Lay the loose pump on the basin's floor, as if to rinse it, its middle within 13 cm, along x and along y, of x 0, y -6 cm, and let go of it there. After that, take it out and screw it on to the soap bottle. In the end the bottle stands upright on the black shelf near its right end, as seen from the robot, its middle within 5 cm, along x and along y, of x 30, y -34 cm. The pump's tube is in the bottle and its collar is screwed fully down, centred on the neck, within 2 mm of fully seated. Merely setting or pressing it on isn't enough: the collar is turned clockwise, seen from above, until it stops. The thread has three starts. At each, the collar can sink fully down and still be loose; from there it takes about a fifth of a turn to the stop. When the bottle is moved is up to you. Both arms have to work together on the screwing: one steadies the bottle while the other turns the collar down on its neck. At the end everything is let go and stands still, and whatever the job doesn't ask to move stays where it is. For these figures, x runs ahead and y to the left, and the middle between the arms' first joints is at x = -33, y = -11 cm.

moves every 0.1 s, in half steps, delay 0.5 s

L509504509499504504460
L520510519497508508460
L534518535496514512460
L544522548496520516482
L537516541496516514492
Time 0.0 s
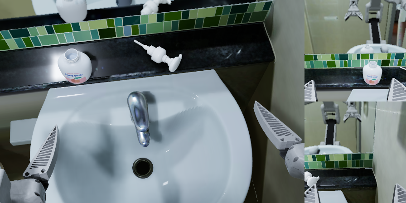C564 R571671332491537593600501509119e559621172 L441669317489535593599501512109e457619155

L539514543496518514500
L542520550496520518500
L540518548498518516500
L540516548496520518500
L544520550493522519500
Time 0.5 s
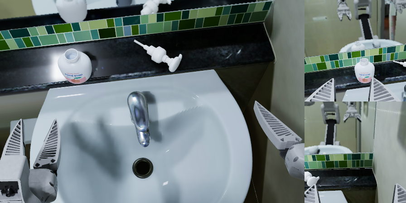C564 R571671332491537593600501509119e559621172 L449673325497538593599511499057e448629162

L534514547496518516500
L532514547496518518500
L540518552495522520500
L529510544498518516500
L526510546496518518500
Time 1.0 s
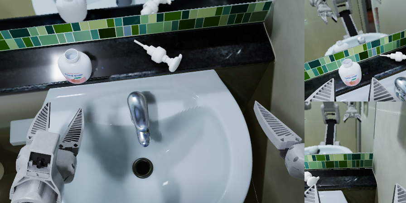C564 R571671332491537593600501509119e559621172 L460679336507543590595524481057e436642177

L538518549493522521500
L521508541498516518500
L518506545498516518500
L536516549493524521500
L513502540498514516500
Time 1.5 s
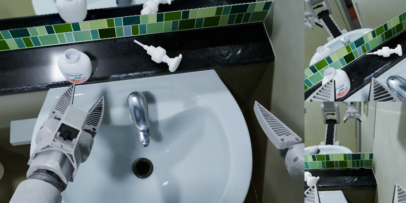C564 R571671332491537593600501509119e559621172 L470684345516548586587534465057e425650196

L508498543498514518500
L531514544493522521500
L523506559495524526500e471472629
L522502561495526526500
L520498561497526526500
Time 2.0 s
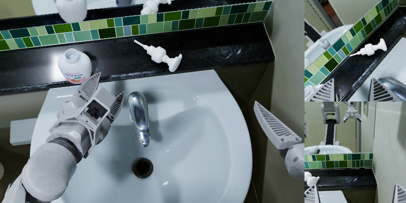C564 R571671332491537593600501509119e559621172 L480689354523556579573544447057e415652224

L516496561496524528500
L517496557497524526500
L514488560497524526500e505446603
L517490557497524526500
L523488553497526524500
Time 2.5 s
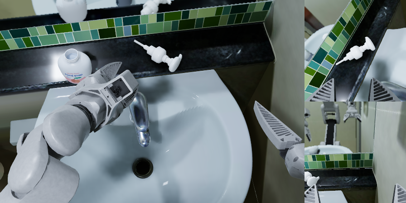C564 R571671332491537593600501509119e559621172 L489695363529567568550550429057e410646249

L522488551497526524500
L522486549497526524500
L522486545495526524500
L521486543495526524500
L521488541497526524500
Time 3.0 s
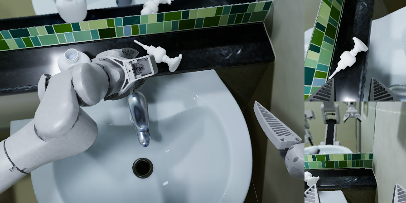C564 R571671332491537593600501509119e559621172 L496699371527579555520551417057e412633274

L519488537497526524500
L513486526498516514500
L511486524498516512500e524444535
L512500516496520518500e531436540
L509484527500516514500
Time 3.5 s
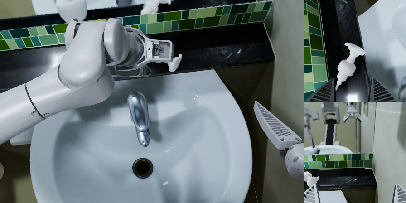C564 R571671332491537593600501509119e559621172 L502701378521588543488546412057e419619292

L512486518498516512500
L509498507494516515500
L511496509496518516500e541444529
L509494509499512508500e527448522
L505482521500514512500
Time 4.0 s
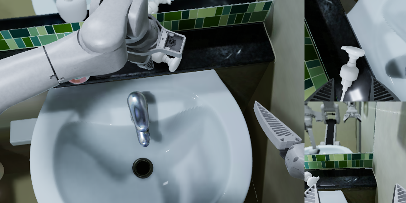C564 R571671332491537593600501509119e559621172 L504700383515592537468540414057e427607302

L506492513495520520500
L511494509496518516500
L507492509499512510500e535460513
L501496504499506506500e519468507
L503484510
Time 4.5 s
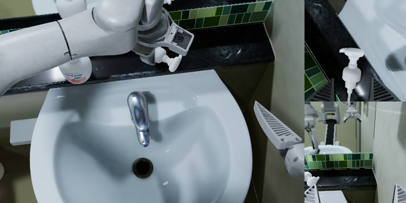C564 R571671332491537593600501509119e559621172 L505701384507595530450530418057e436597307

L501494504
hold
hold
hold
hold
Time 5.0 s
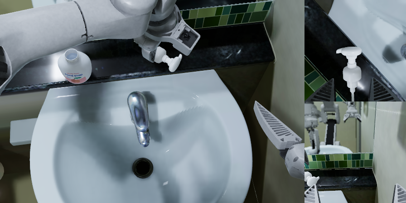C564 R571671332491537593600501509119e559621172 L506701385503596528443525422057e442591310

hold
L502508502
L501518504
L503536508
L501552510502500502500e530510504
L501556510e534510504
L504542517
L502540514
L501544506
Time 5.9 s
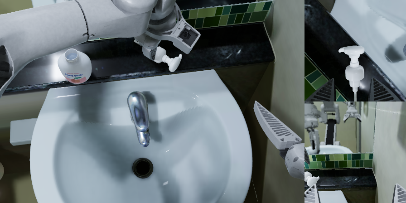C564 R571671332491537593600501509119e559621172 L507705387503596529443525422057e445592310

L502534502
L500524500
L500512500500500502495
L498506500500500502495
L498504498500500500490
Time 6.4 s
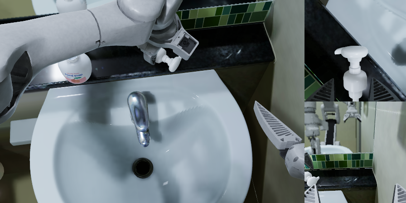C564 R571671332491537593600501509119e559621172 L507715390502595530443526422057e450595311

L496506498500500500490
L498504498500500500490
L498502500500500502490
L498502500500500502490
L498502500500500500495
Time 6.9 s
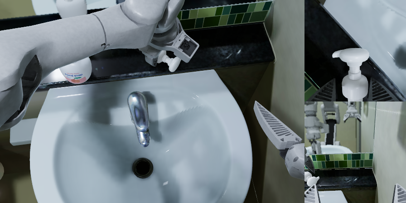C564 R571671332491537593600501509119e559621172 L507717391502596529443525422048e452597311

L498502500500500500495
L498496500500500500495
L498490498500500500505
L499470494
L501452490
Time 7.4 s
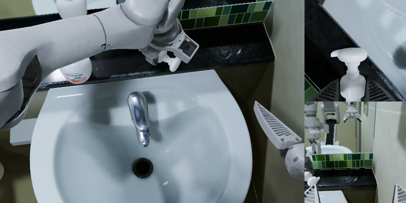C564 R571671332491537593600501509119e559621172 L507717390502596529443525422041e452597311

L502440484
L501436476e476448501
L501450480e484452500
L501458494
L500478498
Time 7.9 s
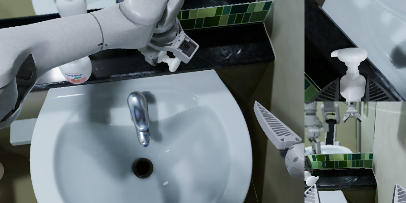C564 R571671332491537593600501509119e559621172 L507713388502596529442525422041e450595311

L498492498
hold
hold
hold
L503502492500504502507
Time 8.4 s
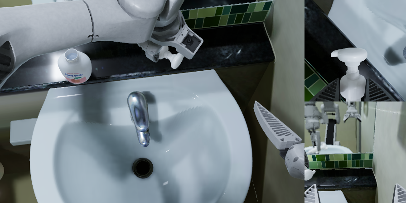C564 R571671332491537593600501509119e559621172 L508703384502595530442526422041e445587311

L504506486499510504500
L507512475501522508500
L510516469504532513500
L513518463504536513500e506480501
L515520462504538513500e508478501
L518518458503538510500
L518520454503540510500
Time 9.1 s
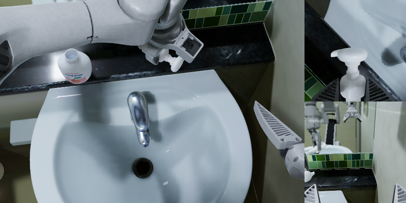C564 R571671332491537593600501509119e559621172 L508705380501596530434523429042e445586311

L516524452504538513500
L517526448504538513500
L522530442503540510500
L520530440501540510500
L515516464501524506500
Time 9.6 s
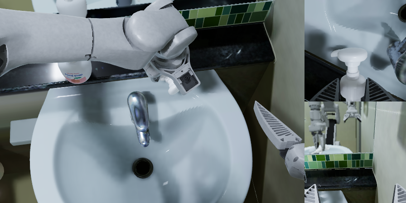C564 R571671332491537593600501509119e559621172 L510712369500595531414516452042e446584311

L513518463501522506500
L512528451501530508500
L514522457501524506500
L513522459501524506500
L512530451501532510500
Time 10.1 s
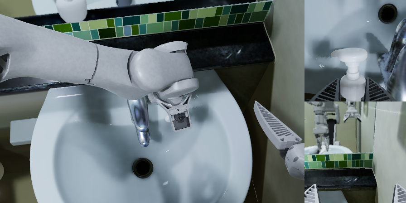C564 R571671332491537593600501509119e559621172 L513719356501595532402508480042e449584311

L513524459499526508500
L513526459499526506500
L508536451501532508500
L507526459499524506500
L509530459497526506500
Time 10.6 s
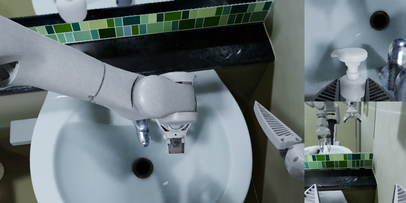C564 R571671332491537593600501509119e559621172 L515727344501595532400499505042e453585311

L504544452499534510500
L504530466499524508500
L504532470497524506500e512520500
L498546467499534508500e516524498
L489558458497538510500
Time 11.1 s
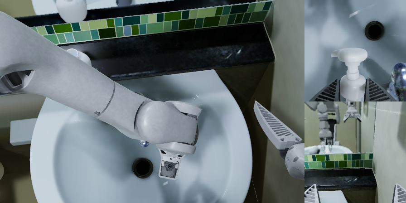C564 R571671332491537593600501509119e559621172 L515733335502595532403494525042e458587311

L490556464497538510500
L485558476497540510500
L484560482497540510500
L477560491497538508500
L476560495497538508500
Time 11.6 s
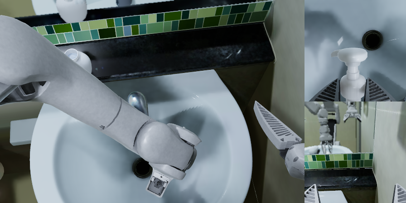C564 R571671332491537593600501509119e559621172 L514744326503595530414487550042e463592311

L484536498497524506500
L492532499498516502500e501524496
L488538502500516502500e497530496
L482540500499514504500
L492522499498510502500
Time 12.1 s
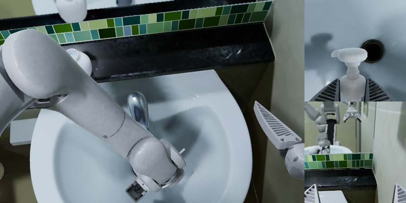C564 R571671332491537593600501509119e559621172 L508759322505597526438483576042e469598309

L498518498498506502500
L498520502
L500522498
L500518498e490522497
L500516498500504500500e488520496
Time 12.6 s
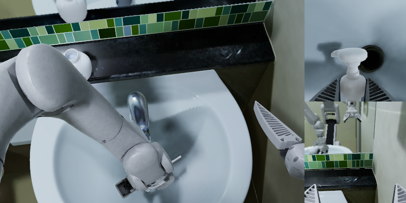C564 R571671332491537593600501509119e559621172 L505767323507597524447483583042e471603308

L494512499
L496512498
L498512498
L500514498
L500510500
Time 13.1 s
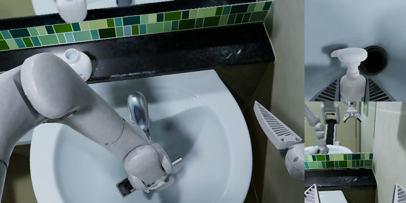C564 R571671332491537593600501509119e559621172 L505771323507597524449483584042e471607307

L500504498
hold
hold
hold
L502502500500502500519
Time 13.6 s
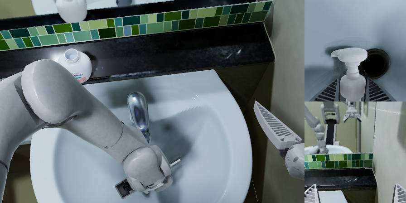C564 R571671332491537593600501509119e559621172 L505773323506597523449483584042e470609307

L500502498500502500519
L498500500500500500512
hold
hold
hold
hold
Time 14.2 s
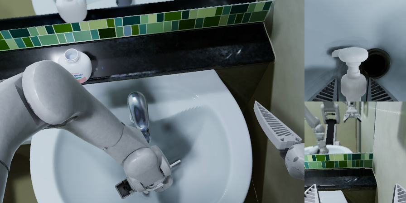C564 R571671332491537593600501509119e559621172 L505773323507597523449483585057e470609307

L499482496
L499464492
R485504504500496500500e541506495 L487458490504494488500
R471510508502494500500e553512497 L477458489505488478500
R446518513502488500500 L467466488503486474500
R431516519504486502500 L471472492504486472500
R441514521504488501500 L475480493503488476500
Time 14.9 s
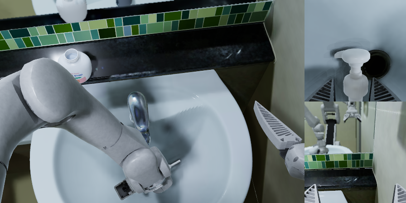C564 R571671333491536593600501509119e561622173 L505769321508597524449484585059e465607308

R441516521504488501500 L479480493503488478500
R434518524504488501500 L479478491503488476500e406514478
R432518524504488501500 L477478489503488476500e397518469
R434518524504488501500 L472486486501486480500
R434520524502488498500 L477490487500488484500
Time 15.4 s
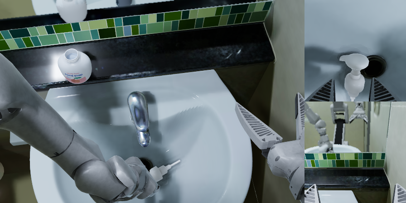C564 R559676335483535592598502518119e567627174 L498763317524593528440492579059e449604308

R432520524502490498500 L485490490502492486500
R434520524502490500500 L493494493488468480500e433518459
R434522526502490500500 L496498498473444474500e424524450
R432522525504490499500 L483508490467436476500
R434520526504492499500 L491506491467436476500
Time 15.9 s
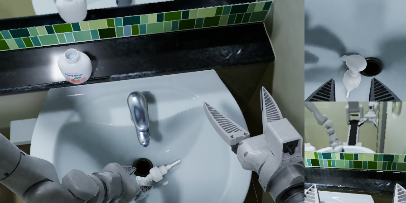C564 R542681341473533590596502528119e568636180 L493758315538586533432502573059e429607302

R434516526502492500500 L497504492467436476500
R434514526502490500500 L497504492469436476500
R434518526502490500500 L495504491469436474500
R432518525502490500500 L495504491469436474500
R432518525502490500500 L493504491469436476500
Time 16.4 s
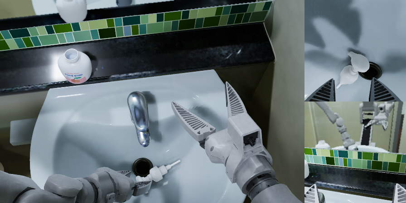C564 R524688346465531588593502537119e568645188 L493757315541585533410532529059e415612292

R432518525502490500500 L495506489467438476500
R432516527500490500500 L495506489467438476500e472524450
R432514527500490500500 L495506489469436476500e474526450
R432516527500490500500 L493512477467436476500
R430516525500488500500 L496510481467438476500
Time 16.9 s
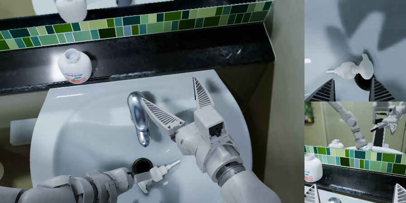C564 R509692351458530586590502544119e565652197 L493757315541585534419551472059e408616284

R430514525502488500500 L496508487467438476500
R432516527502488498500 L496508485467438476500
R430512527502486498500 L496508485469438476500
R432508527500486500500 L496508485469438476500e489522460
R457504519500492500500 L496510483479464487500e494516471
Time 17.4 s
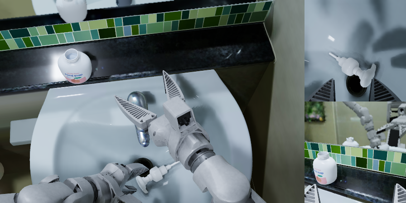C564 R492697357450531581586503552119e561658208 L494756315542584534463550421059e402621274

R462504515500492498500 L495516473479468487500
R456508514500490498500 L500506488478458483500
R459508517500490498500 L497506492480462485500
R466506514500492498500 L497508490483470488500
R470504510500494500500 L497506496487474490500
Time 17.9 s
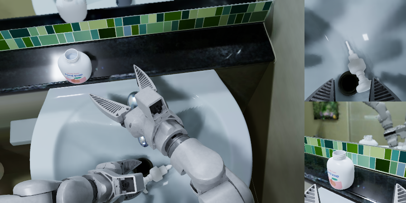C564 R476702363442531575580502560119e557663220 L494757315542584534520528406059e400624266

R477502507 L497504494489480493500
R479498505500496500500 L497504496494490497500
R481494504500494500500 L496504498
R483498504
R485504504500496500500
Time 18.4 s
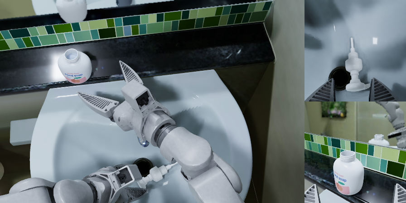C564 R469705366438533571576501565119e555664227 L494757314542584534548511413059e399626263

R484502502
R483496504500496500500
R486494502
R490498501
R492500497
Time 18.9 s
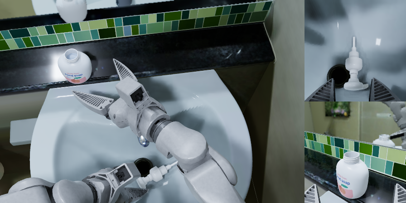C564 R466706367436533570574500567119e555665230 L494757314542584534551509414059e399626262

R494498499
R494498499
R494498499
R496500498
hold
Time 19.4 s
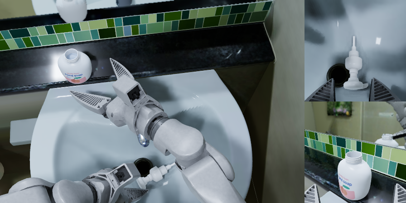C564 R464705368436533569573500568119e554665232 L493757314542584534551509414059e399626262

hold
R491502505500504500500 L505508505501502496500
R484506512500508500500 L511516509499502492500
R473510525502516500500 L524530519500502486500
R465510536504522501500 L535542527502504482500
R463508538502524500500 L539546529502504482500
R467506540502524500500e459486533 L539546527500504484500
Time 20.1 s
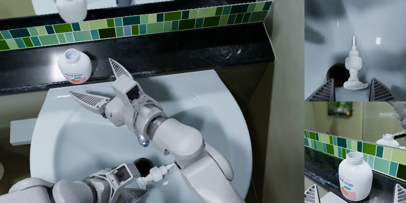C564 R463706368436534569574501567119e551664233 L494758314543584533551507414059e401628263

R471502539502524502500e469490538 L538540521501504490500
R478504542504522501500 L534534517503502494500
R482498530504516501500 L529522510
R483494520502510502500 L520514505
R493492511502506500460e503502521 L512506504500504500460
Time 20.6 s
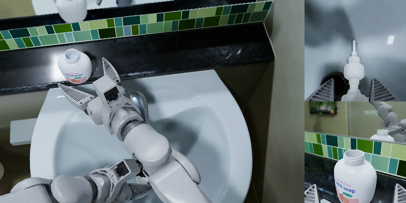C564 R455710374450534580585501553119e542661236 L500768320554578532550501414059e406634265

R501492508502502500460e514508514 L506500501500502500460
R509500509502500498460 L502498502502502500460e499504494
R509502507500502498460 L502498502502502500460
R509502505500502500460 L501502492500502500460
R509502505500502500460 L501500496
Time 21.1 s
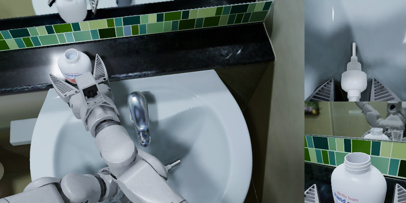C564 R450711380460533585591501542091e536658242 L505774322556576532550499413042e412640267

R508496503 L500492500
R506490503 L502484502
R504478501e520510505 L496464501
R502472498e526514503 L492446501
R500468502 L488446502
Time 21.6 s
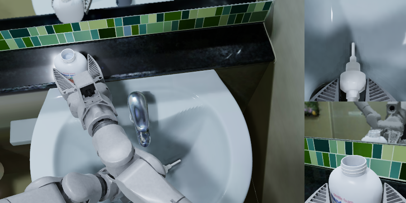C564 R451711380460533586591501542084e537659243 L505774323556576532550500413042e412640267

R500472502 L488456502
R494478497 L490464503
R495484495e517508508 L492470503
R495488495e521510511 L494476503
R499486504 L496484503
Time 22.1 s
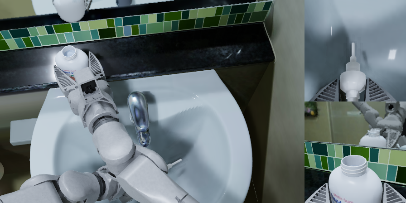C564 R452706381461533586591500541084e540661244 L505764321557576532549500413042e407635266

R498486502 L495486505
R494490497 L495486505
R494490497 L498486504
R494490497e515506512 L498486504
R494490497e516508514 L496486503
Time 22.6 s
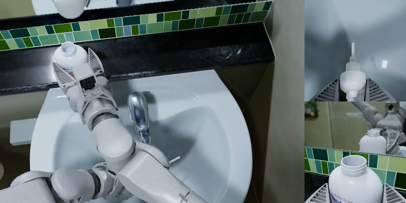C564 R452703381461533586591500541084e542662245 L503759321557576532549500413042e403631264

R499488504 L496488503e493498489
R498490502 L498492504e497502490
R494494497 L501502492
R494494497 L501502496
R494494497
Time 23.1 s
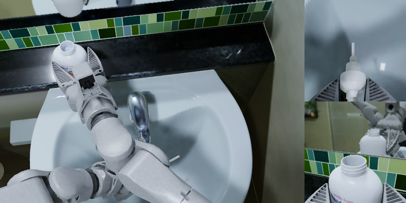C564 R452702381461533586591501541084e544662246 L503756321557576532549500413042e402630264

R496496499
hold
hold
hold
R505498495500494500490 L496498498501504504490
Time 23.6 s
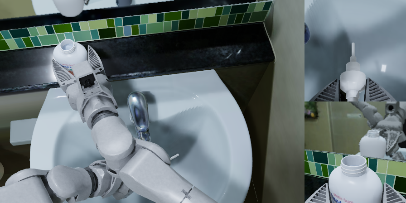C564 R452702381461533586591501542084e545663247 L503755321556576532549500413042e401629263

R509496489500488500490 L492496497503508506490
R523500477500480500490 L484492496506516513490
R536504468498472498490 L476488495508522519490
R547504468498468498490 L474482499509524523490
R549502466498466498490 L472480500511526526490
R547504468498466498490 L471476502511526526490
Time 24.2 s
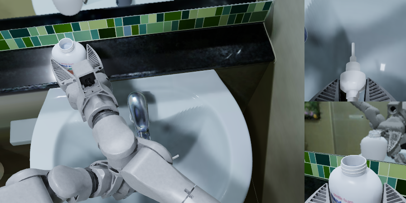C564 R451700380456532584589501546084e549664247 L502755320556577531547502412042e401628263

R544502469499468496490 L469472506511524526490
R537502479501478496490 L467466508511524526490
R527498491500486498490 L466464510511526526490
R514496498500492500490 L466456516511526524490
R509492507 L463450517513524524490e494472513
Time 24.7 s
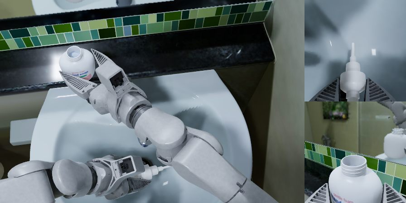C564 R459698370431533565569502572084e570668249 L495751318544586526521518404042e399623267

R505492507 L461444519513524526490e494470513
R503492506 L462444513509524525490
R503492506 L463436523511524524490
R501494504 L464430530511524522490
R502496502 L475446525508514515490
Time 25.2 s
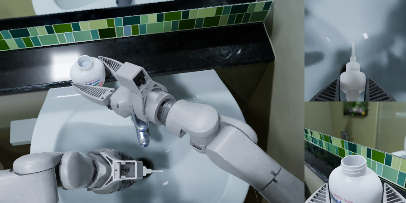C564 R463699367426535558562501579084e579667252 L487743319531592525495528404042e398616271

L476446527508514513490
L473440521508520517490
L477440525510518515490
L478438529510516513490e492464497
L474434527508518515490e489462493
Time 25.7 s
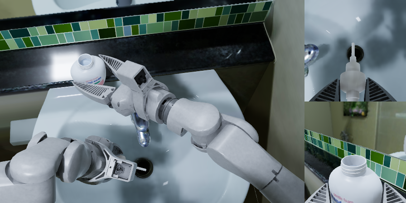C564 R464698368426534558562501579084e579667252 L478730321517595527471531410042e397607275

L477438521508518513490
L479438525508518513490
L478434529508518515490
L480434530510518515490
L482434530510520515490
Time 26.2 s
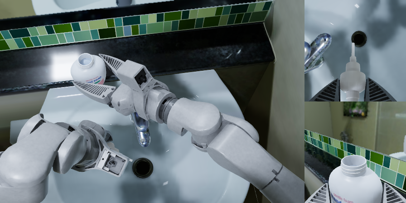C564 R464698368426534558562501578084e579667252 L472716325508595531452531418042e396598276

L482432532510520515490
L483436534510518513490
L485438534510518513490e502444498
L487434539512520516490e506440501
L492428547514520514490
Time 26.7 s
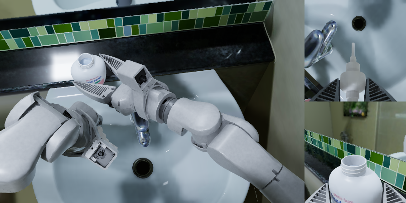C564 R464698368426534558562501578084e579667252 L466699331500593537434528431042e394586274

L493438541514518516490
L491440541514518518490
L496450534510518515490e511452506
L499450540512518516490e517446510
L499436556516520518490
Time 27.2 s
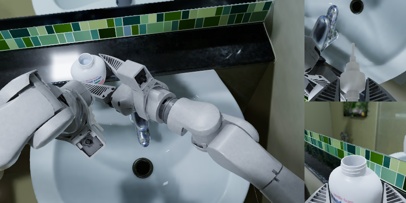C564 R464698368426534558562501578084e579667252 L462685339496589545421525444042e394576273

L500450546514516516490
L500456544514514516490
L503454553516518520490e531450522
L503464541512514516490e532446518
L507456551516516516490
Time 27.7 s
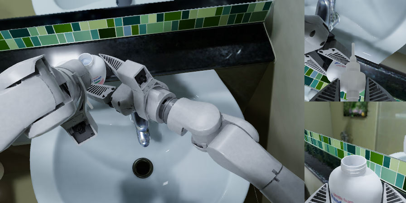C564 R464698368426534558562501578084e579667252 L461672348491583555410518459042e397566274

L510454564518518520490
L507476539510512515490e537462523
L505498525507508509490e539470525
L506504529509506509490
L503522523507504507490
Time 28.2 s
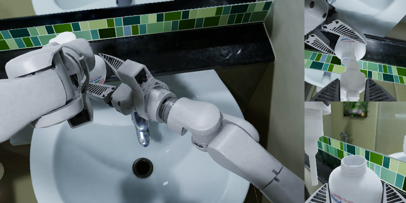C564 R464698368426534558562501578084e579667252 L462663359488574566404508473042e403557279

L499544504
L498540498e527500524
L498532500e531490522
L501520504
L500518502
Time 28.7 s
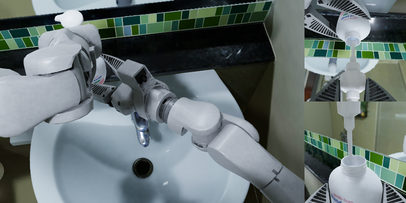C564 R464698368426534558562501578084e579667252 L463663368486567573402500481042e412553286

L498518500
L498516502e526488514
L498512502e533482512
L499504506
L498508504
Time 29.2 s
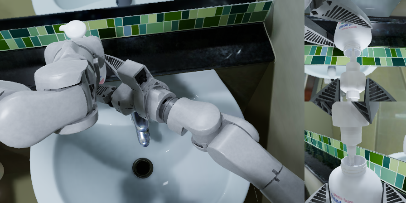C564 R464698368426534558562501578084e579667252 L463669367486567573402500481042e417554291

L496514499
L498512500e525490509
L498506502e523486507
L499496506
L496500501
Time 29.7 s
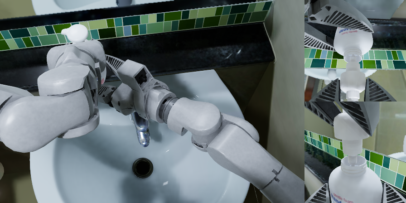C564 R464698368426534558562501578084e579667252 L463672367486567573402500481042e421553294

L496500501
L496500501
hold
hold
hold
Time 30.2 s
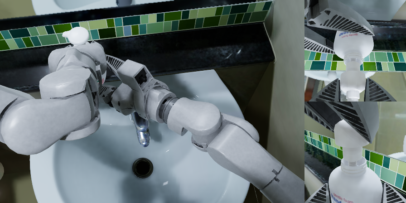C564 R464698368426534558562501578084e579667252 L463674367486567573402500481042e424553295

hold
L500504500500500500508
L502508500
L504520501502500500500
L504528501e531518526
L502532498e533516524
L504526501
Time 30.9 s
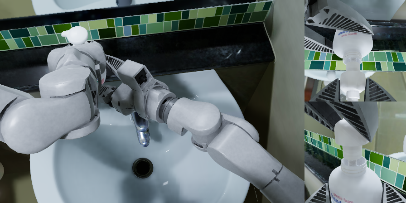C564 R464698368426534558562501578084e579667252 L463674368486567573402500481042e425554296

L500518498
L502514498500504500500
L504514501502508500500
L502510500500506500500
L502506500500518498500
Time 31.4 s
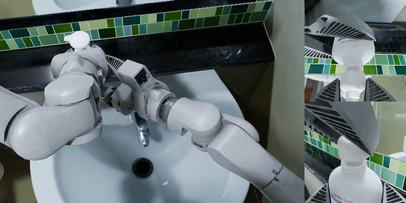C564 R464698368426534558562501578084e579667252 L463680368486567573402500481042e429556299

L502504500500530498500
R500496502 L502500500500536500500
R498494502 L502498502502538500500
R498494504 L502498502502538500500
R498494504 L502498502500536502500e440492450
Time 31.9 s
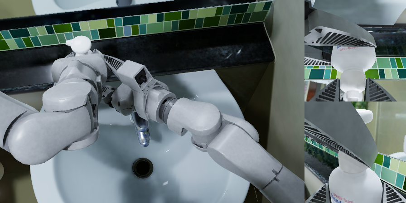C564 R464698368426534558562501578084e579667252 L464683368494567574400501492042e426556298

R499494504 L502498502502538502500e414510432
R500496502 L500500502502538498500
R498496502 L500500502500536498500
L500498502500536500500
L500496502500536500500e466516463
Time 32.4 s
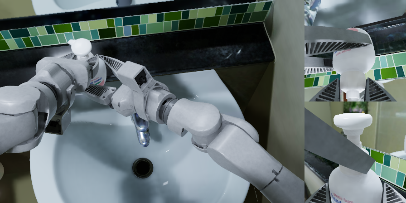C564 R464699368426534558562501579084e579667252 L464684367517567572403500523042e417553289

L500496500502538500500e473518474
L500498500502538498500
L500500500500538500500
L500500500500538500500e491526505
L500502500502538500500e489536505
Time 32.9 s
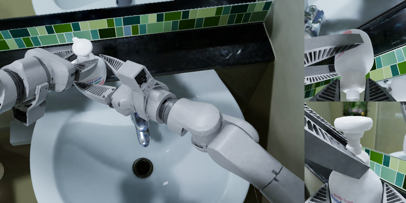C564 R464698368426534558562501578084e579667252 L465685367541567562416500555042e404555278

R501504496 L498504498500536498500
R501506496 L501506496500536500500
R500506498 L500506498502538502500e512538534
R502506498 L500506498502538500500e515544538
R501506496 L501508496498536498500
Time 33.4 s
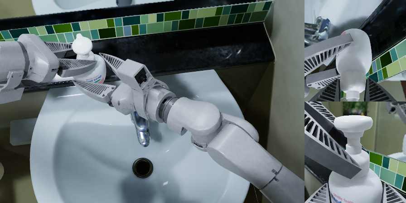C564 R464697368426533558562501578084e579667252 L465683368560566544440500580042e402560278

R502508498 L502508496500538500500
R502508498 L502510498500530500500
R502508498 L502510498500522500500
R502506500 L502508500500512500500
R502504500 L502504502
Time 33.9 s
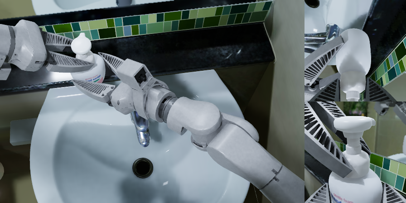C564 R463697368426533558562501579084e579667252 L465683367572566522471500596042e405569286

hold
hold
hold
R502500500500502500536 L502500502500498500504
R500500500500500500536
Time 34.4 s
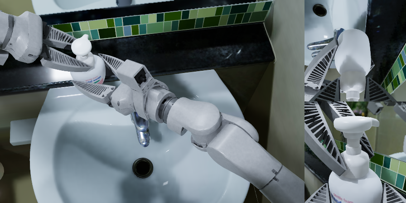C564 R463698368426534558562501579084e579667252 L465684367574566509488501599042e412576294

R498500498500500500532
R500500500500500500507
hold
hold
hold
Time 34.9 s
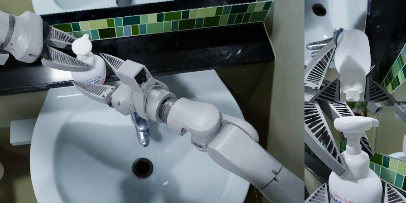C564 R464698368426534558562501578113e579667252 L465684367574566509487501599042e412576294

L500500498500496500500
L500500498500490500500
L502498500500482500500
L502498500500474500500
L502494498500470500500
L504492499502468500500
L504490499502468498500
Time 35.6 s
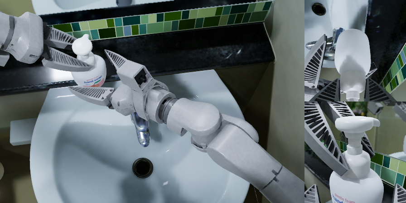C564 R464698368426534558562501578118e579667252 L466684367574566512483501599042e410573292

L506490499500468498500
L506490501500468498500
L506490501500470498500e462504439
L506492499500478500500e465514447
L501502494500484500500
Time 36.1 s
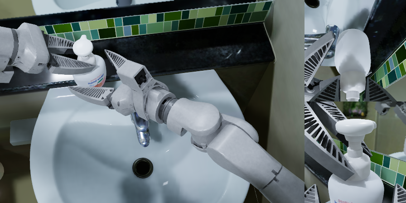C564 R464698368426534558562501578118e579667252 L466685367568566531457501590042e402567282

R500500500500500500494 L501502494500492500500
R500500500500500500494
R500500500500500500488
R500500500500500500488
R500500500500500500488
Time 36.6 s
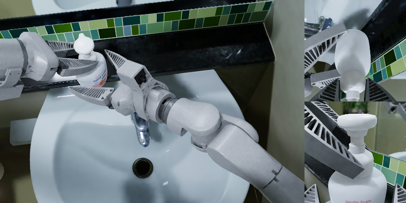C564 R464698368426534558562501578118e579667252 L466684367559566546438501578042e396566271

R500500500500500500488
R500500500500500500488
R500500500500500500488
R500500500500500500494
R500500500500500500494
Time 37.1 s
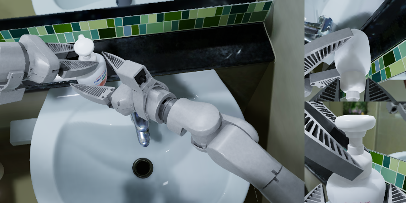C564 R464698368426534558562501578097e579667252 L466684367559566547437501578042e395566270

R500500500500500500494
R500500500500500500504
hold
hold
L500500500500508500508
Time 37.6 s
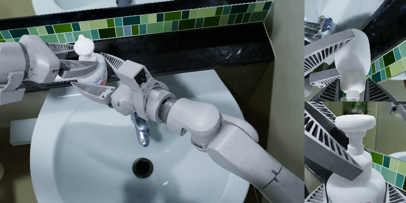C564 R464698368426534558562501578093e579667252 L466684367559566547437501577042e395566270

L500502500500514500500
L502502500500524500500
L502502498500530500500
L502504500500532500500
L502504500500532500500
L502504500500532500500
L502504498500532500500
L502504498502532500500
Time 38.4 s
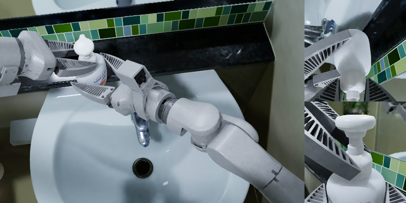C564 R463698368426534558562501578093e579667252 L466683366565566537450501586042e398567275

L502504500502534500500
L502506500500526500500
L504506501500518500500
L504504501500510500500
R498496500 L504502501
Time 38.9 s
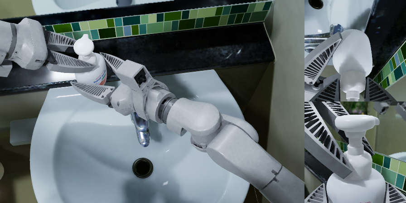C564 R463698368426534558562501578093e579667252 L466683366574566515479501598042e406572288

R498494500 L504500501
R498494500 L504500501
R498494500
R498494500
R498494500
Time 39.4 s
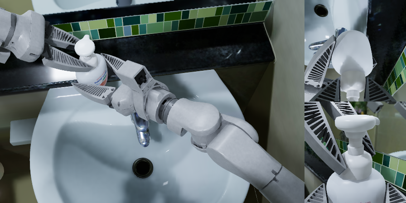C564 R464699368426534558562501578093e579667252 L466684366574567506491501600041e411577294

R498494500
R498494500
R498496500
R498496500
R498496500
R498496500
R498496500 L502500500500500498535
R498496500 L502500500500500498535
R502504502 L500500500500500500519
R502506502
R502506502
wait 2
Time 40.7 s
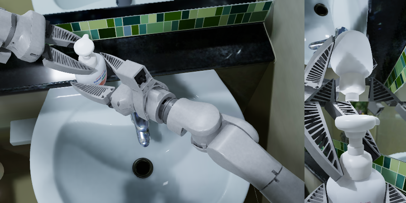C564 R463697368426533558562501578093e579667252 L467684366575566506491501600073e411577294

L494494499500496500500
L488490498500492500500
R511498509500506500500 L470478496500486500500
R520498519500512500500 L457470492500482502500
R538500531500520500500 L448466483500478500540
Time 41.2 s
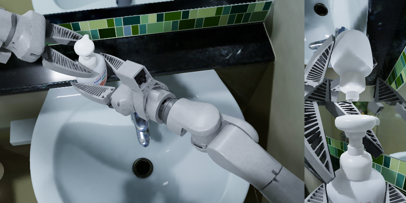C564 R464698368426534558562501578093e579667252 L467684366575566506491501600074e410577293

R553504541498526498500 L445464477502476500540
R543504530498520498500 L456470482502480500528
R543504524498518500500 L464468485502484500511
R559506530500522500500 L457474476502482500505
R563506530500524500500 L457474476502482500500
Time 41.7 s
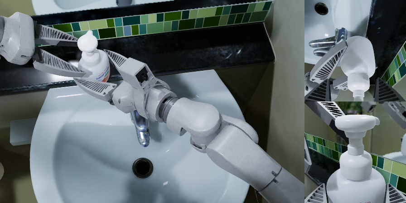C564 R469697373433534566570501571093e578668250 L458679363573566517476502597101e403570283

R563504526500522500500 L469474488504486501500
R567500525502522500500 L478480495504490501500
R570502523502522500500 L481484493502492500500
R541502511500512502500 L486492496
R543502510500512500500 L494494501
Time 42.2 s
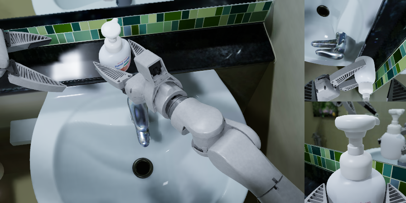C564 R483698381447534577583501556093e575668245 L448674356569566528461502592119e393566266

R561500514500516500500e489498474
R573502515502520500500e488498470 L498504498
R540506503500512500500 L498504498
R542504505500512500500 L498504498
R565500514500518500500 L498504498
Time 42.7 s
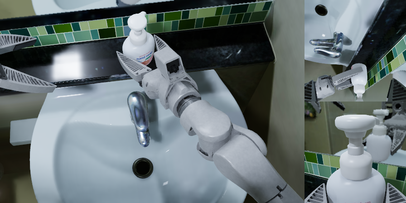C564 R497698387459534585590501543093e574668241 L445671355568566532457501590119e390565258

R575502516500520500500
R543502508500512500500
R543502508500512500500
R563500514500518498500
R574500518502520498500
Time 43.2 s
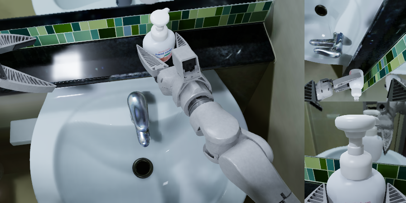C564 R512699390472534590596501529093e572668237 L445671355568566532457501590119e390565258

R543502510502512500500
R545506510500512500500
R563508514500516498500
R574510518500518498500
R545506510500512500500
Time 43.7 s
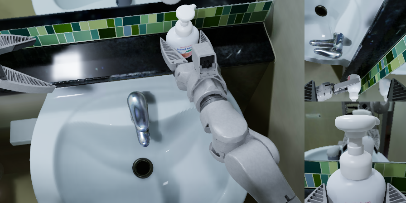C564 R525699393484534593599501517093e571668236 L445671355568566532457501590119e390565258

R545508508500510500500e486498496
R561514512500512500500
R565518512500512500500
R539510507500508500500
R532512504500506500500
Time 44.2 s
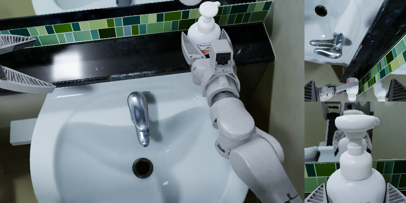C564 R538701396495534594600500505093e569668236 L445671355568566532457501590119e390565258

R534516504502506502500
R533518506
R524516503500504502500
R514508500
R508508501
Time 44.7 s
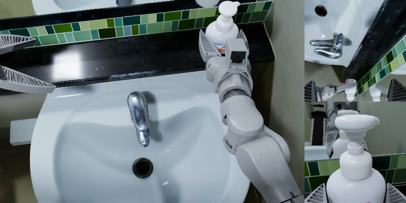C564 R550704399503534594600500497093e567668236 L445671355568566532457501590119e390565258

R506512501
R506512501
R504508502
R504508502
R504506502
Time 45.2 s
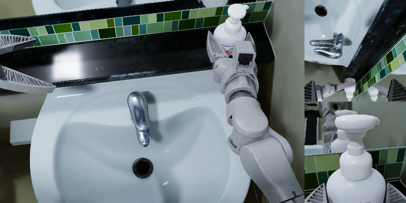C564 R555708399505534594600501494093e568668237 L445671355568566532457501590119e390565258

R501504504
R501502504
hold
hold
hold
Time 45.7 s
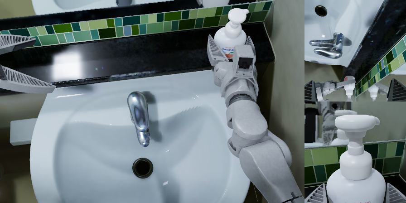C564 R555711399505535594600501494093e568668237 L445671355568566532457501590119e390565258

hold
R502500502500500500527
R502500502500500500527
R502500500500500500516
hold
hold
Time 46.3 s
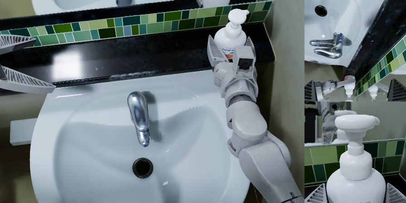C564 R555711400505534594600502494098e568668237 L445671355568566532457501590119e390565258

hold
hold
R499498490
R499496480
R500498456
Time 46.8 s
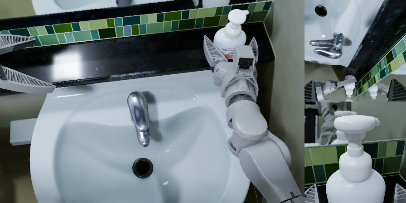C564 R555711400505534594600502494118e568667236 L445671355568566532457501590119e390565258

R498498439
R495490431
R493482431
R494466441
R493456449
R493464461
R494478471
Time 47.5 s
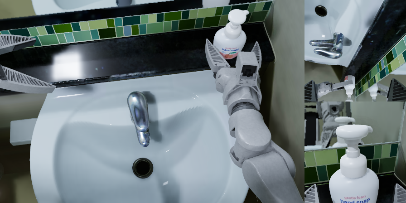C564 R555706391505533594600503493118e569666228 L445671355568566532457501590119e390565258

R496494483
R495504489
R495510493
R497510494
R497510494
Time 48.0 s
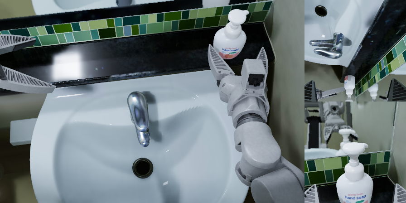C564 R555695381505533594600502494118e571664219 L445671355568566532457501590119e390565258

R497510494
R497508496
R498504498
hold
hold
hold
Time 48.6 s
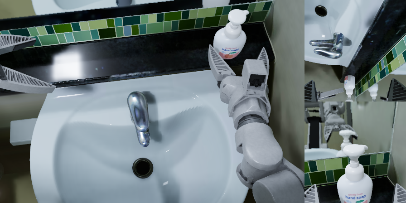C564 R555696380505534594600502494118e571664218 L445671355568566532457501590119e390565258

hold
hold
hold
hold
hold
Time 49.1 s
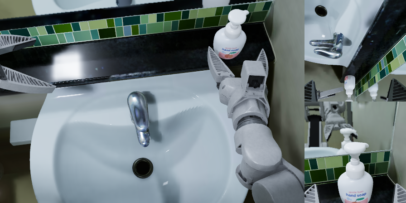C564 R555696380505534594600502494118e571664218 L445671355568566532457501590119e390565258

hold
hold
hold
hold
hold
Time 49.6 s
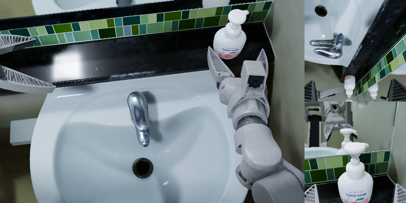C564 R555696380505534594600502494118e571664218 L445671355568566532457501590119e390565258

done
